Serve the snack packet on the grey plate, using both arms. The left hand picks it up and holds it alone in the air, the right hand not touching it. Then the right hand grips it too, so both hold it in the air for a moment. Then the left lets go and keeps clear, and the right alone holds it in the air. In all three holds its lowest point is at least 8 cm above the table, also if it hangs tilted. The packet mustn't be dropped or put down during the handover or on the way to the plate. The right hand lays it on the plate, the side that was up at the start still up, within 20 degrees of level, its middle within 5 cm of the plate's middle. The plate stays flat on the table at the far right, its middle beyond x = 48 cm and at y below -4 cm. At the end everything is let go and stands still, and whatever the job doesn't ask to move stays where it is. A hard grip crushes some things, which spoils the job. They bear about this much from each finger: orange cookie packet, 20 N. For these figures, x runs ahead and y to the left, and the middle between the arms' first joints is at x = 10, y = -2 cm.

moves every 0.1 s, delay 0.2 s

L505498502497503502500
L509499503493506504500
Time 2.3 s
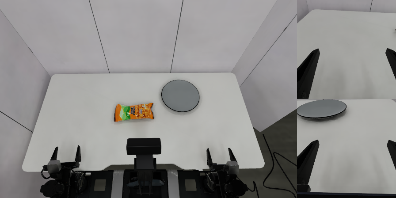C559 R582705302499504600600502501097 L410703306494502600600494506096

L512498506488508507500
L516499509486511508500
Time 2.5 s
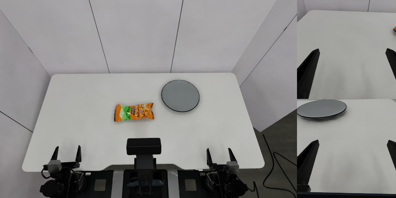C559 R582705302499504600600502501097 L411702307497503600600496503096

L517499512484512508500
L516501514484512509500
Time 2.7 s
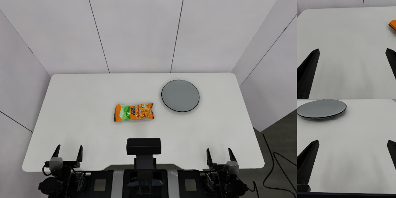C559 R582705302499504600600502501097 L413701307501507600600500499096

L516501517484513509500
L516503518484513509500
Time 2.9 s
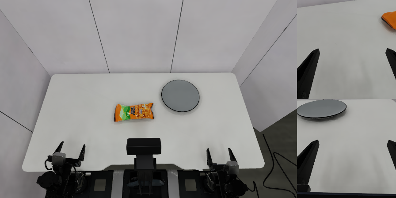C559 R582705302499504600600502501097 L418700310511517598599507487096

L519503520485515509500
L519504521485516509500
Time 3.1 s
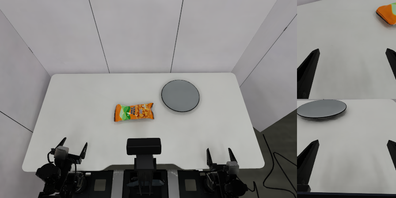C559 R582705302499504600600502501097 L421699313518526595597512479096

L520504522486517509500
L516505525487514508500
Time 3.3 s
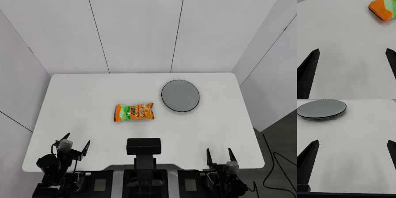C559 R582705302499504600600502501097 L425698316527535590593516466096

L518507525488516508500
L520508525488517508500
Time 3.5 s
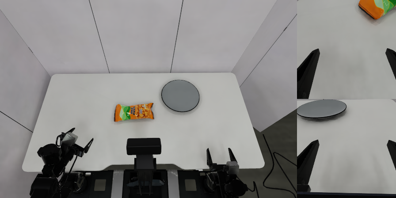C559 R582705302499504600600502501097 L428697320534542584587520455096

L520509526488517508500
L521509527489518508500
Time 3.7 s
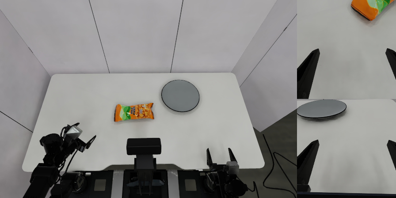C559 R582705302499504600600502501097 L432697325540549578580522445096

L521512528490518507500
L522513528490519506500
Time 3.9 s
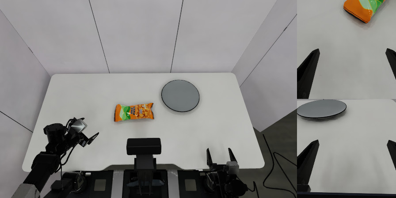C559 R582705302499504600600502501097 L436697330546555570572523434096

L523515528490519505500
L524516529490519504500
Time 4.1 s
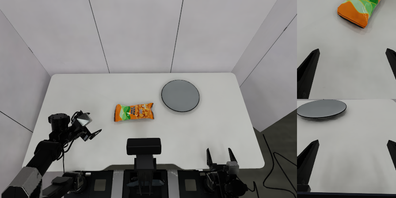C559 R582705302499504600600502501097 L440697335552560561561524424096

L525519528490519502500
L525521528490518501500
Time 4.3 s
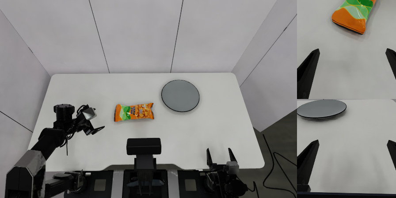C559 R582705302499504600600502501097 L444698340558564551549523416096

L517519519491511501500
L517519518491510500500
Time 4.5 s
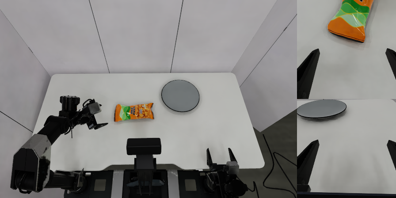C559 R582705302499504600600502501097 L449700345563566541537520409096

L520517517492512499500
L520517519492512499500
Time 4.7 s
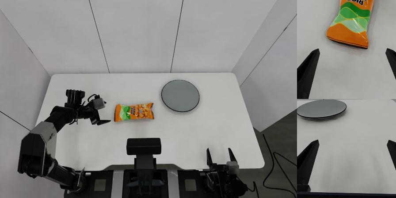C559 R582705302499504600600502501097 L452702349566568533531515406096

L511516510493507500500
L509514508494505500500
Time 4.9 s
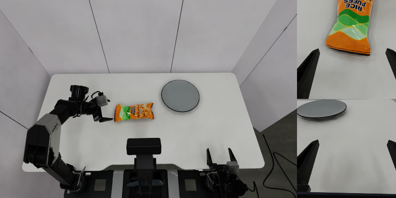C559 R582705302499504600600502501097 L456703353569568525523512403096

L510512506495506499500
L512511508496506499500
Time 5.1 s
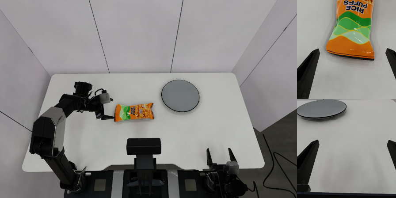C559 R582705302499504600600502501097 L457705355570568520519508402096

L509513505495505500500
L508511504496505500500
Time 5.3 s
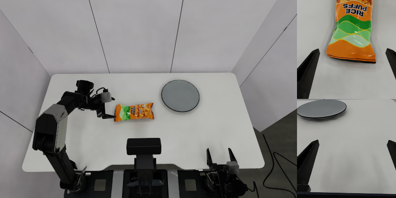C559 R582705302499504600600502501097 L459706357572568516515507401096

L507509503497504500500
L507509503497503499500
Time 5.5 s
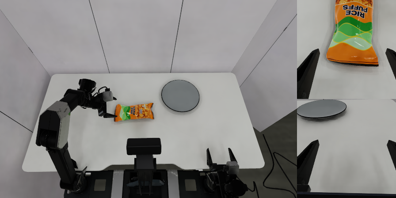C559 R582705302499504600600502501097 L461707358573568512512505401096

L507508502497504499500
L506509503497504500500
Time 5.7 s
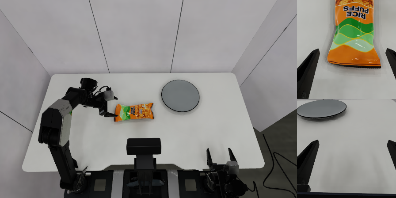C559 R582705302499504600600502501097 L462708359573567510510504401096

L505507501497502500500
L503506499
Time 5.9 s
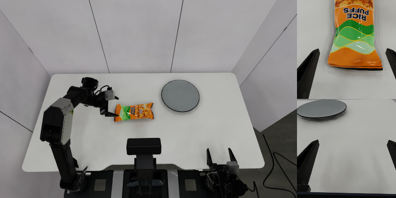C559 R582705302499504600600502501097 L463709360574567508508503400096

L502504498
L501504498
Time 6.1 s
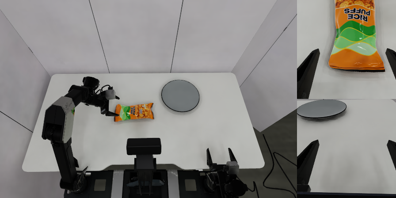C559 R582705302499504600600502501097 L463709360574567507508502400096

L502504498
L501503498
hold
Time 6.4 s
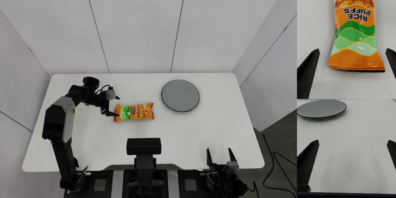C559 R582705302499504600600502501097 L463710360574567507507502400096

hold
hold
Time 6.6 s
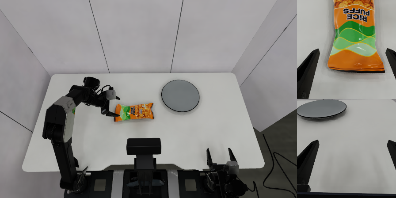C559 R582705302499504600600502501097 L464710360574567506507501400096

L506508499
L512516498
L517523496
L517524496
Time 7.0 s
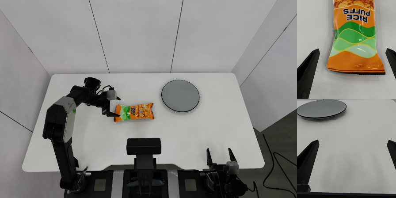C559 R582705302499504600600502501097 L465712360574567506507501400096

L515522497
L509514499
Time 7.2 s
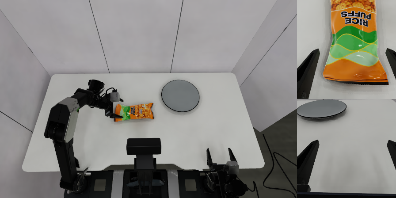C559 R582705302499504600600502501097 L469716359575566506507501400096

L506512500
L506511501
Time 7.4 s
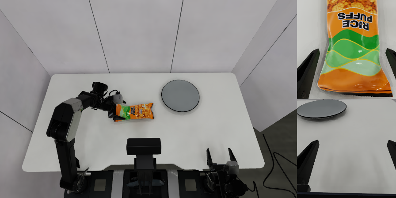C559 R582705302499504600600502501097 L471719359575566505507501400096

L507512500
L506510500
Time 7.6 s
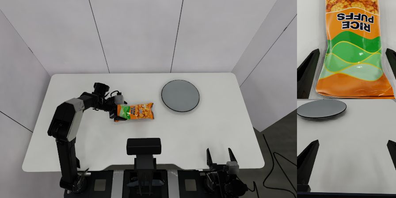C559 R582705302499504600600502501097 L473721359575566505507501400096

L505508500
L504508500
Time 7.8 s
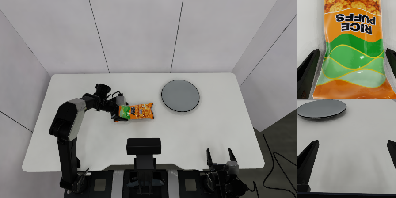C559 R582705302499504600600502501097 L474723359575566505506501400096

L504508500
L504508501
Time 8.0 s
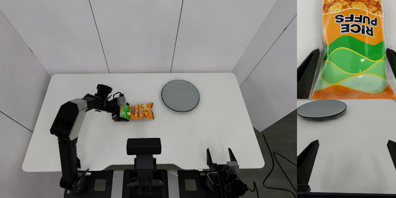C559 R582705302499504600600502501097 L475725359575566505506501400096

L503506500
L501504500500501501495
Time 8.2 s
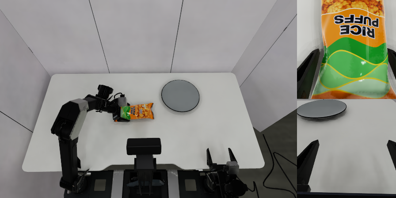C559 R582705302499504600600502501097 L476726359575566505506501400096

L500502500500500501495
L500501501500500501491
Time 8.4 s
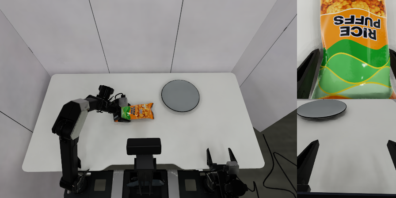C559 R582705302499504600600502501097 L477727359575566505506501400095

L499501501500500500491
L499501501500500500491
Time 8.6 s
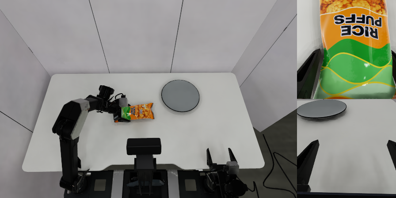C559 R582705302499504600600502501097 L477727359575567505506500400091

L499501501500500500491
L499500501501500500491
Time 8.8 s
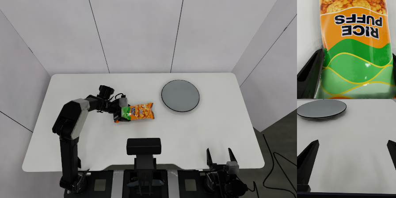C559 R582705302499504600600502501097 L477727359574567505506500400086

L499501500500500500491
L500500500500500500495
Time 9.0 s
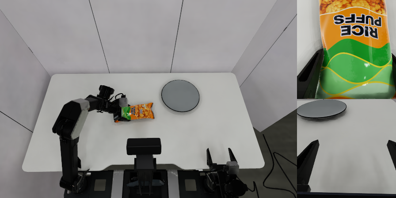C559 R582705302499504600600502501097 L477727359575566505506500400084

L500500500500500500495
L500500500500500500495
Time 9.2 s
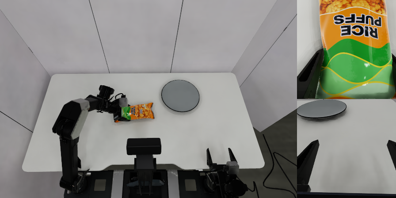C559 R582705302499504600600502501097 L477727359575566505506500400084

L500500500500500500506
hold
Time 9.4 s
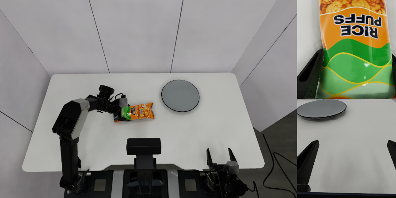C559 R582705302499504600600502501097 L477727359575566505506500400083

hold
R496497501497497499500 L500497499
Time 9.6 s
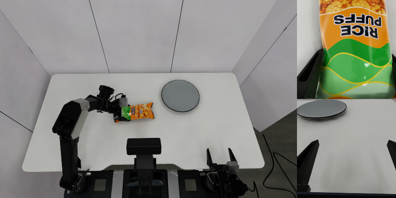C559 R582705302499504600600502501097 L477727359575566505506500400084

R491494502494493497500 L499494498
R486490504491489495500 L499489496
R483487506490486495500 L498486495
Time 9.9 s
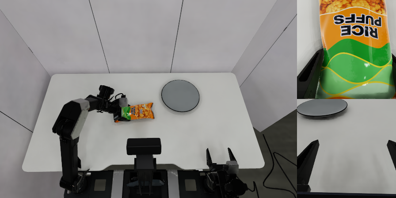C559 R582705303498506600600502502097 L477727359575566505506500400084

R481486510489485494500 L499482495
R478487512488483493500 L499479496
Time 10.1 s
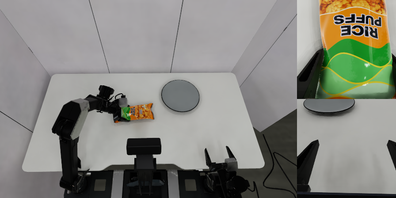C559 R579703303491511599600499509097 L476727358574567504506499400084

R478487515489484493500 L499479496
R476486517489483493500 L499479496
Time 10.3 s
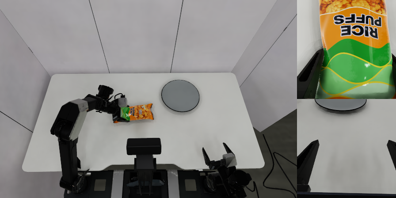C559 R575700305479521596597495522097 L476724357574567503506498400084

R477485520490484493500 L500479497
R476485522491484493500 L501479497
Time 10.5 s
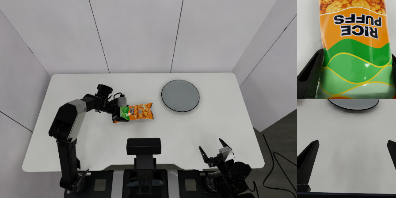C559 R570697308470529591594491534097 L475721356574567503506498400084

R480486524492487493500 L505481497502502499500
R476487523492484493500 L508482496502504500500
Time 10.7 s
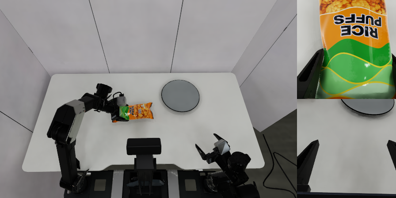C559 R565695310461534586589489544097 L475719355574567503506498400084

R475488523493484494500 L511482497503505500500
R476488524494485494500 L513483498502505499500
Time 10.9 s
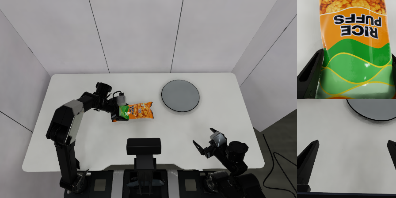C559 R561691316454542578582487555097 L476716354574567503505499400084

R474489523494485494500 L515483498502506499500
R474489524495485494500 L515484498502506499500
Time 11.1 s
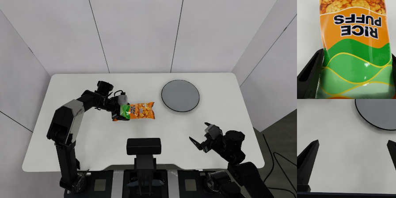C559 R556689320448548571575486564097 L478712354574568501501500400084

R472491524495484495500 L516485498501506499500
R472492524495485496500 L516485497501506499500
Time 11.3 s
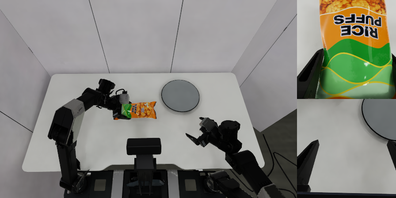C559 R551687324443552564567485572097 L480709354574568499498502400084

R470493523495485496500 L516485498501506499500
R469494523495485496500 L515485497501505499500
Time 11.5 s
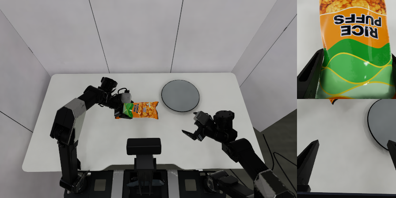C559 R545685329438556555558485580097 L483707353573568497494502400084

R477496517496490498500 L512489498501504499500
R477497517495490499500 L511490498501504499500
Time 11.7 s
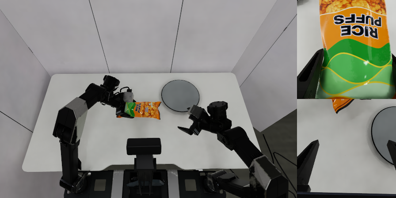C559 R540683333435560547549486586097 L485704353573568495490503400084

R474496516495488499500 L510490498500504499500
R473497519496489499500 L511489498500504499500
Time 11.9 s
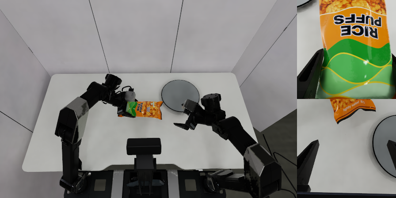C559 R535683336432562540543488590097 L487703353573568493488503401084

R483500511497493499500 L508493498
R485500508498494499500 L506495499501502499500
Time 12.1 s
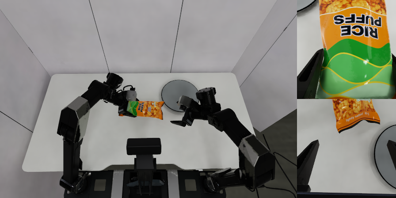C559 R530682339430563533535491593097 L489701353573568492486503401084

R485499507498494499500 L505494498
R484500507497494500500 L506493498501502499500
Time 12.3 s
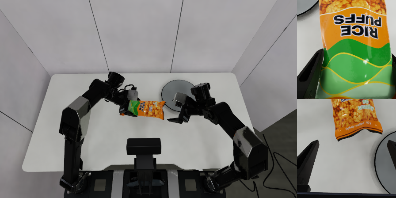C559 R527682341429565528531493595097 L490700353573568491484503401084

R487502506497495500500 L505494498
R490501505498496500500 L504495498
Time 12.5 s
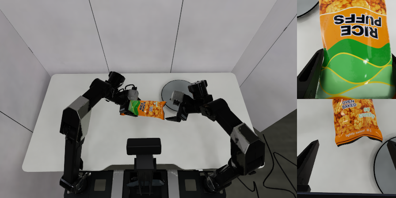C559 R525681342428565526528493596097 L490700353573568490484504401084

R491500504499497500500 L504495498500502500500
R492500503499497500500 L504495498
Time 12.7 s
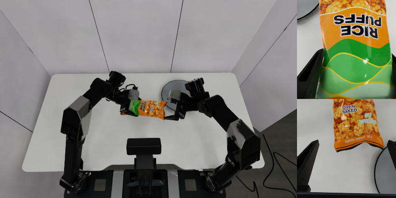C559 R522682344428566521524495597097 L491699352573568490483504402084

R492500503499496500500 L504496500
R492500503499497500500 L503497499
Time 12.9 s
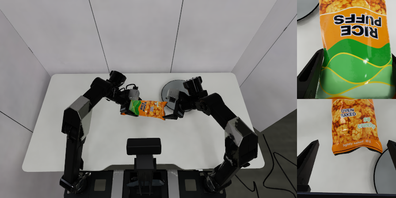C559 R520682344427566519522496597097 L491698352572568489482504402084

R493501503499498500500 L503496499
R496500501 L502496498
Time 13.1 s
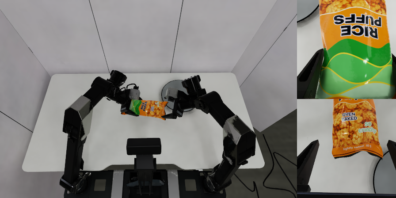C559 R519682345427566517520497598097 L492698352572568489481504402084

L502497498
L501497498
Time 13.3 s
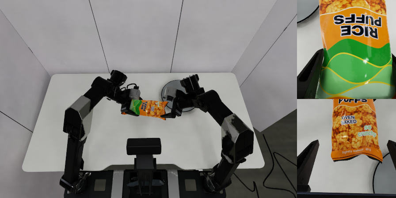C559 R518682346427566516519497598097 L492698352572568489481504402084

L501497498
L501498499
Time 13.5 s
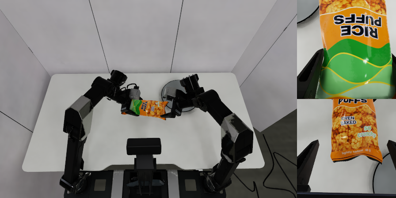C559 R518682346427566516519497598097 L492698352572568489481504402084

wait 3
R496507502
R493514505
R489521505
R487522505
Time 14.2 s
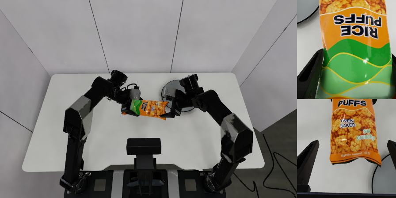C559 R517682346426565516518496598097 L492698352572568488481504402084

R488519504
R494511502499501500500
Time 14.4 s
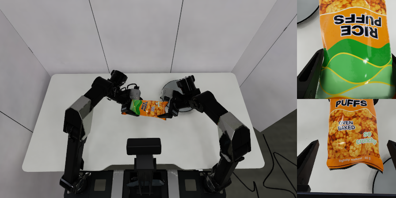C559 R514686347426565516518497598097 L492698352572568488481504402084

R495508501
R494507502
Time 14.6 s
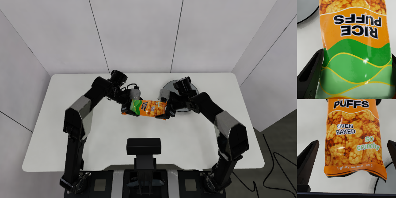C559 R512689348426565515518497598097 L492698352572568488481504402084

R493507502
R494508502
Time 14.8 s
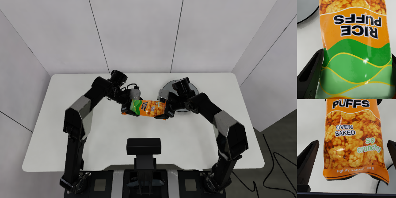C559 R511690348426565516519498598097 L492698352572568488481504402084

R495508502
R495507501
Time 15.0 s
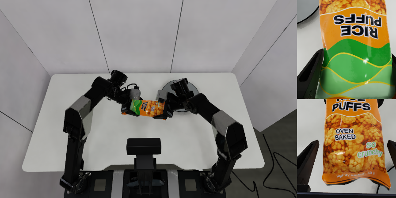C559 R510691348426565516519497598097 L492698352572568488481504402084

R495506501
R496505501
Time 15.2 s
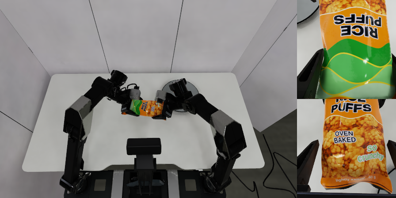C559 R509693349426565516519498598097 L492698352572568488481504402084

R498504501500501499495
R500502501500501499495
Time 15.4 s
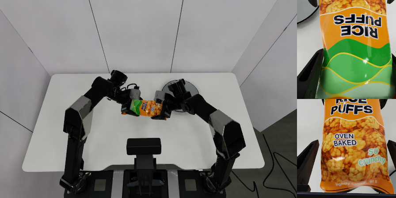C559 R508693349426565516518498598097 L492698352572568488481504402084

R500501500500500500491
R500501500500500500491
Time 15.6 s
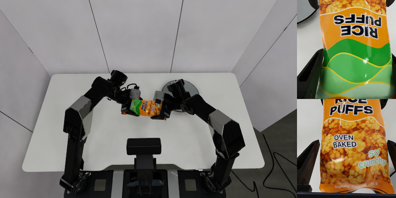C559 R507694349426566516519497598095 L492698352572568488481504402084

R501501501500501500491
R501501501500501500491
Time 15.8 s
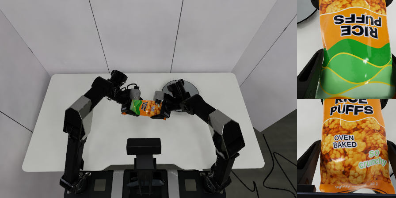C559 R507694349426566516519497598088 L492698352572568488481504402084

R500500500500500500491
R500500500500500500491
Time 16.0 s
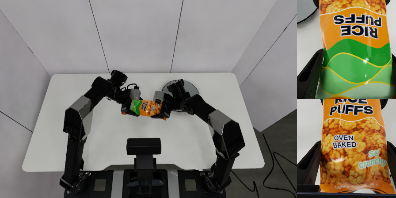C559 R507694349426566516519497598082 L492698352572568488481503402084

R500500500500500500491
R500500500500500500495
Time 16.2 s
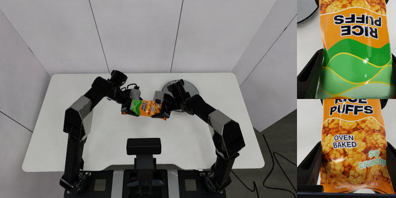C559 R507694349426566516519497598079 L492698352572568488481503402084

R500500500500500500495
R500500500500500500495
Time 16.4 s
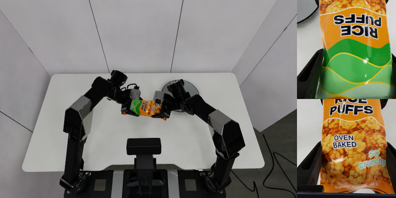C559 R507694349426566516519497598079 L492698352572568488481503402084

R500500500500500500506
hold
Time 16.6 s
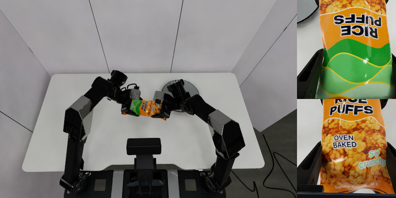C559 R507694349426566516519497598079 L492698352572568488481503402084

hold
L500499500500501500514
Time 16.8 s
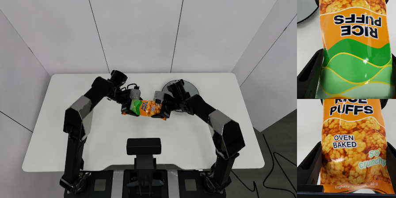C559 R507694349426566516519497598079 L492698352572568488481503402084

L500499500500501500513
L500501501500500500508
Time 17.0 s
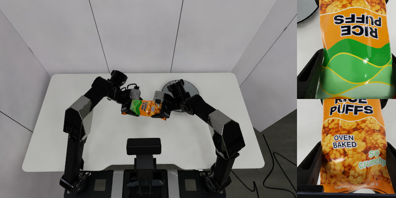C559 R507694349426566516519497598079 L492698352572568488481503402085

hold
hold
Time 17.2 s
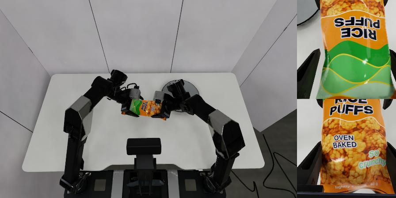C559 R507694349426566516519497598079 L493697352573568488481504402095

hold
L495494501501499499500
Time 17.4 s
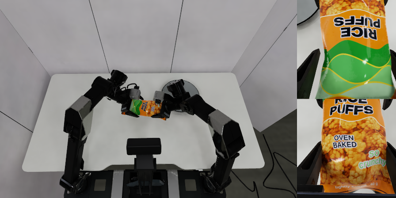C559 R507694349426566516519497598079 L493697352573568488481504402095

L490487502
L485479503502498498500
L482474506502497498500
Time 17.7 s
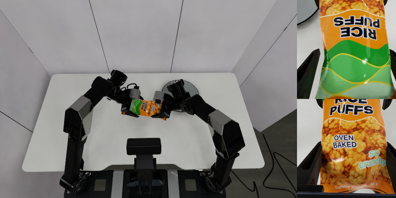C559 R507694349426566516519497598079 L492697352573568488480503402095

L480474505502497498500
L481477505503497497500
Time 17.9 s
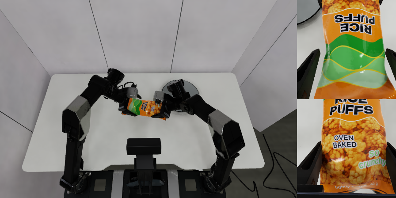C559 R507694349426566516519497598079 L489693352573567489482504402095

R505500503500503500500 L481484501502498498500
R509501506500506500500 L480487497501498499500
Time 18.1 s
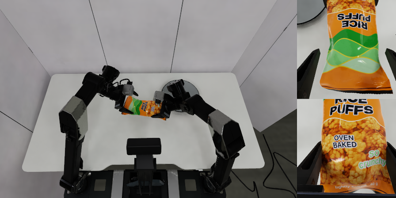C559 R507694349426566516519497598079 L486688353575566491483506402095

R513501509500509500500 L480490495
R516499510500510501500 L480492493501498499500
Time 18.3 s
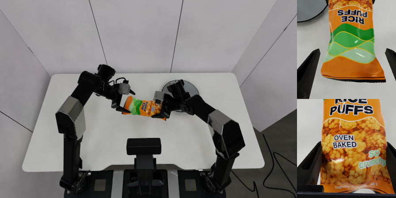C559 R508695349427566517521498598079 L482686352575566492484507402095

R518499512500511501500 L481494492
R520500513500513500500 L482494493502499499500
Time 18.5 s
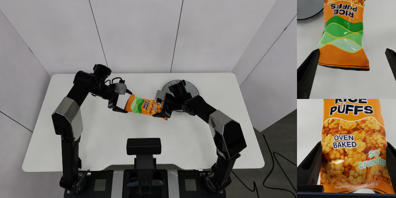C559 R510696351428567520526498597079 L480684352575565493485508401095

R521500513500513500500 L484494494
R521499512501513501500 L485495494
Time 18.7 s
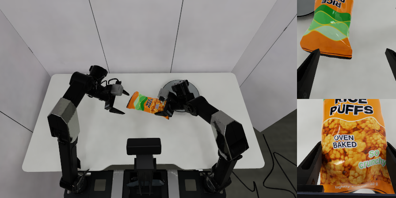C559 R514696354430567527535499593079 L476684350576565494485508401095

R521499513501513501500 L486495494501498499500
R521500512500513501500 L487496495
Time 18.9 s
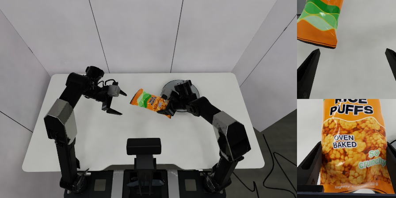C559 R518697356433567533544499590079 L473683349576565495485509401095

R520500513500513501500 L488495495
R520500513500513500500 L488496496
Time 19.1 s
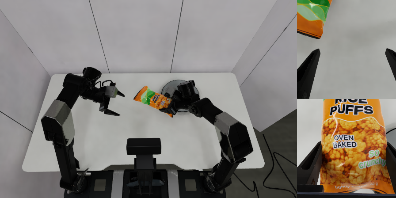C559 R522697359436567539552500585079 L470683347576565495486509401095

R521500513501512500500 L489497496500499499500
R521500513501512500500 L490497496
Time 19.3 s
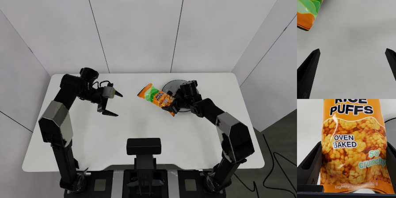C559 R525697361439567543558500581079 L469682347576565496486510401095

R522503514500513501500 L490497496501498499500
R522505514500512501500 L491497497
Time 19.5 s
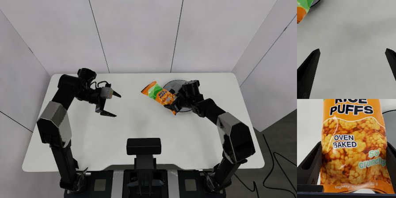C559 R530698364445567549567500575079 L467682346577564496487510401095

R524511515500512500500 L492497497
R525515516500511500500 L492497497
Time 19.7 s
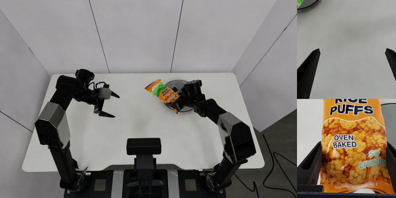C559 R534699367449567554573500569079 L465682345577564497488510401095

R527519516500511500500 L495498498
R528522516499511500500 L497499500
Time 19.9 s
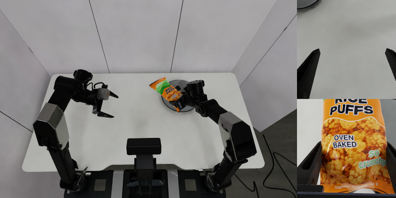C559 R538700370453567558578500563079 L464681344577564498488511401095

R518514510499506500500
R515513509500505500500
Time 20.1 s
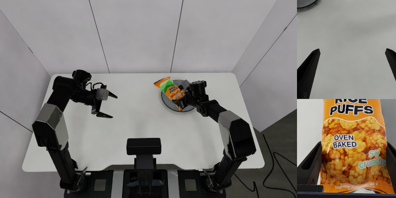C559 R543704373458567561582500557079 L463681344577564498488511401095

R516514511501506500500
R518515511500506500500
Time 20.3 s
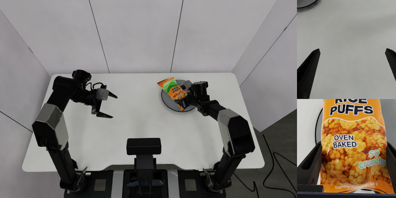C559 R547708375460568562585501553079 L463681344577564498488511401095

R511510506499504500500
R506509504
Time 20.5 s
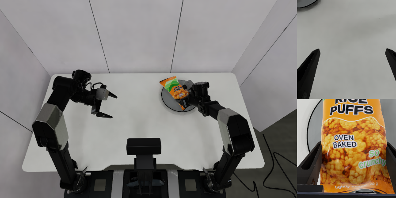C559 R549710377463567564587500550079 L463681344577564498488511401095

R504509504
R505510503
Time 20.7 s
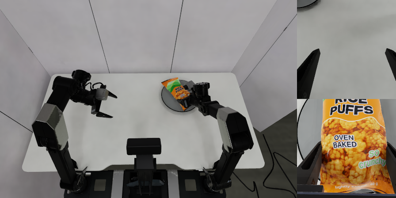C559 R551713378464568564588501548079 L463681344577564498488511401095

R505510502
R504508502
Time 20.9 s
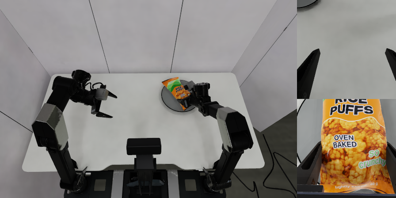C559 R552714379465567565588500547079 L463681344577564498488511401095

R503506503
R503506503
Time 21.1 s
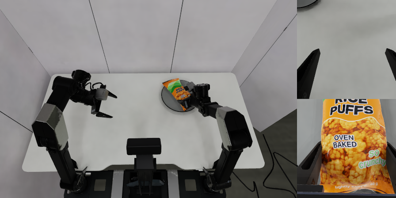C559 R553717379465568565588501547079 L463681344577564498488511401095

R503506502
R503505501
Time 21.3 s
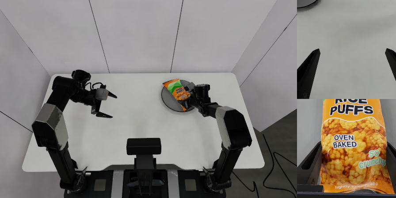C559 R553718380465568565588501547079 L463681344577564498488511401095

R502504501
R502503500
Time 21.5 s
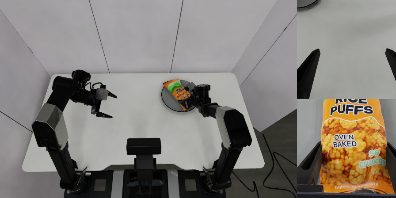C559 R553718380464567565588501547079 L463681344577564498488511401095

R501502500
R501502500
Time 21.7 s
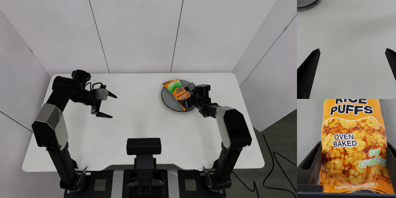C559 R554718380464567565588501547079 L463681344577564498488511401095

R501502500
R501502500
R501502500
R501502500
R501502500
hold
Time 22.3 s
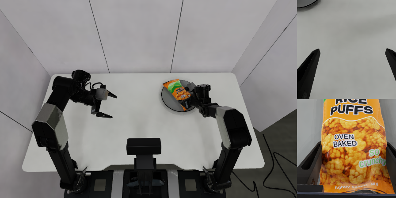C559 R554718380464567565588501548079 L463681344577564498488511401095

hold
R501501500500501500519
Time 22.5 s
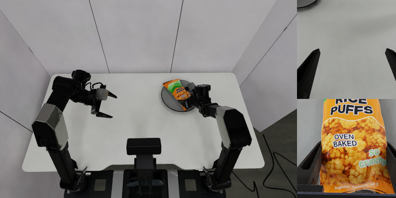C559 R554718380464566565588501548079 L463681344577564498488511401095

R501501500500501500519
R499499500500500501511
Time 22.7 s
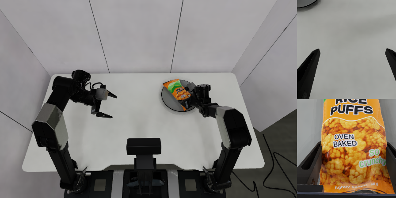C559 R554719380464567565588500547082 L463681344577564498488511401095

R498496500
R499496500
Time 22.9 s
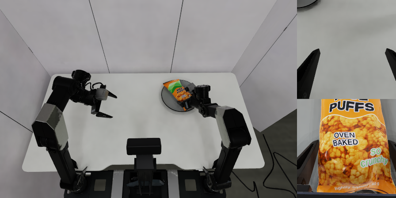C559 R554720380465568565588501547096 L463681344577564498488511401095

R499497500
R501488497
R503480493
R507466486
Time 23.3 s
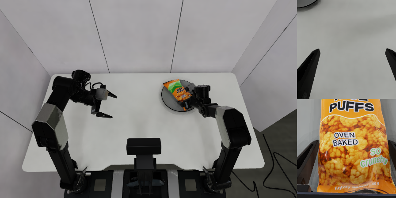C559 R554720380465568565588501547096 L463681344577564498488511401095

R510456482
R512453480
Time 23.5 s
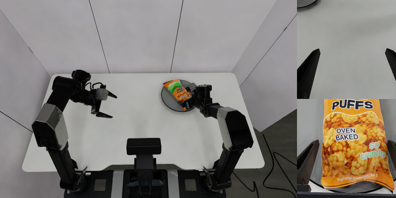C559 R555716377465569564588502547096 L463681344577564498488511401095

R511455479
R508467484
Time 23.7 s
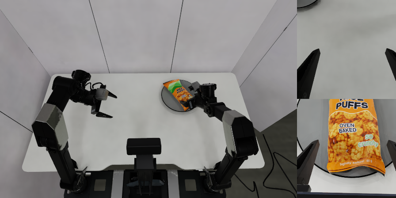C559 R557708374465569564588502547096 L463681344577564498488511401095

R506477490
R503490495
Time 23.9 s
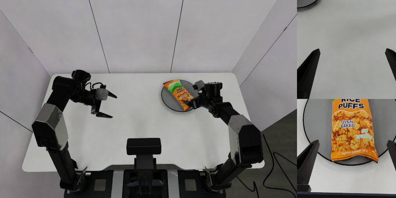C559 R560700370465568564588501547096 L463681344577564498488511401095

R501497498
hold
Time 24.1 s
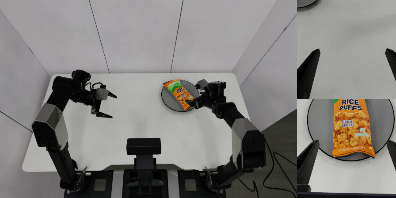C559 R561696368465567565588501547096 L463681344577564498488511401095

hold
hold
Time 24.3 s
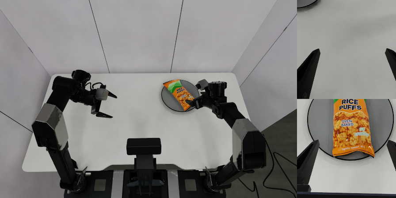C559 R561696368465567565589501547096 L463681344577564498488511401095

hold
hold
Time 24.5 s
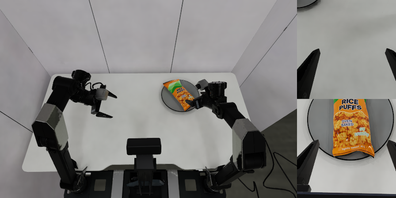C559 R561696368465567565588501547096 L463681344577564498488511401095

hold
hold
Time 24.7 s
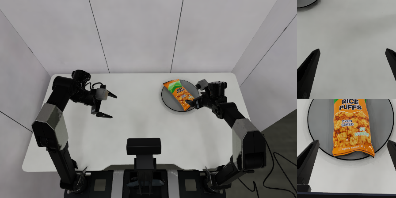C559 R561696368465567565588501547096 L463681344577564498488511401095

hold
hold
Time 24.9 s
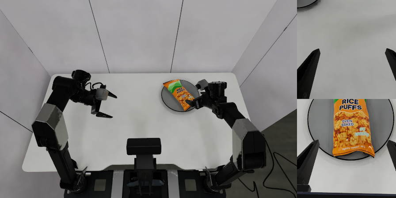C559 R561696368465567565588501547096 L463681344577564498488511401095

hold
hold
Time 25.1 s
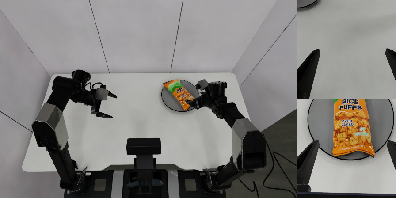C559 R561696368465567565588501547096 L463681344577564498488511401095

hold
hold
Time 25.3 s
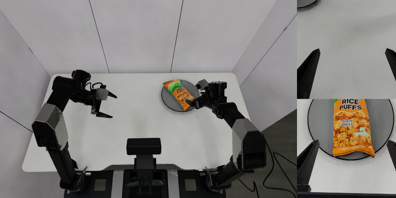C559 R561696368465567565588501547096 L463681344577564498488511401095

done
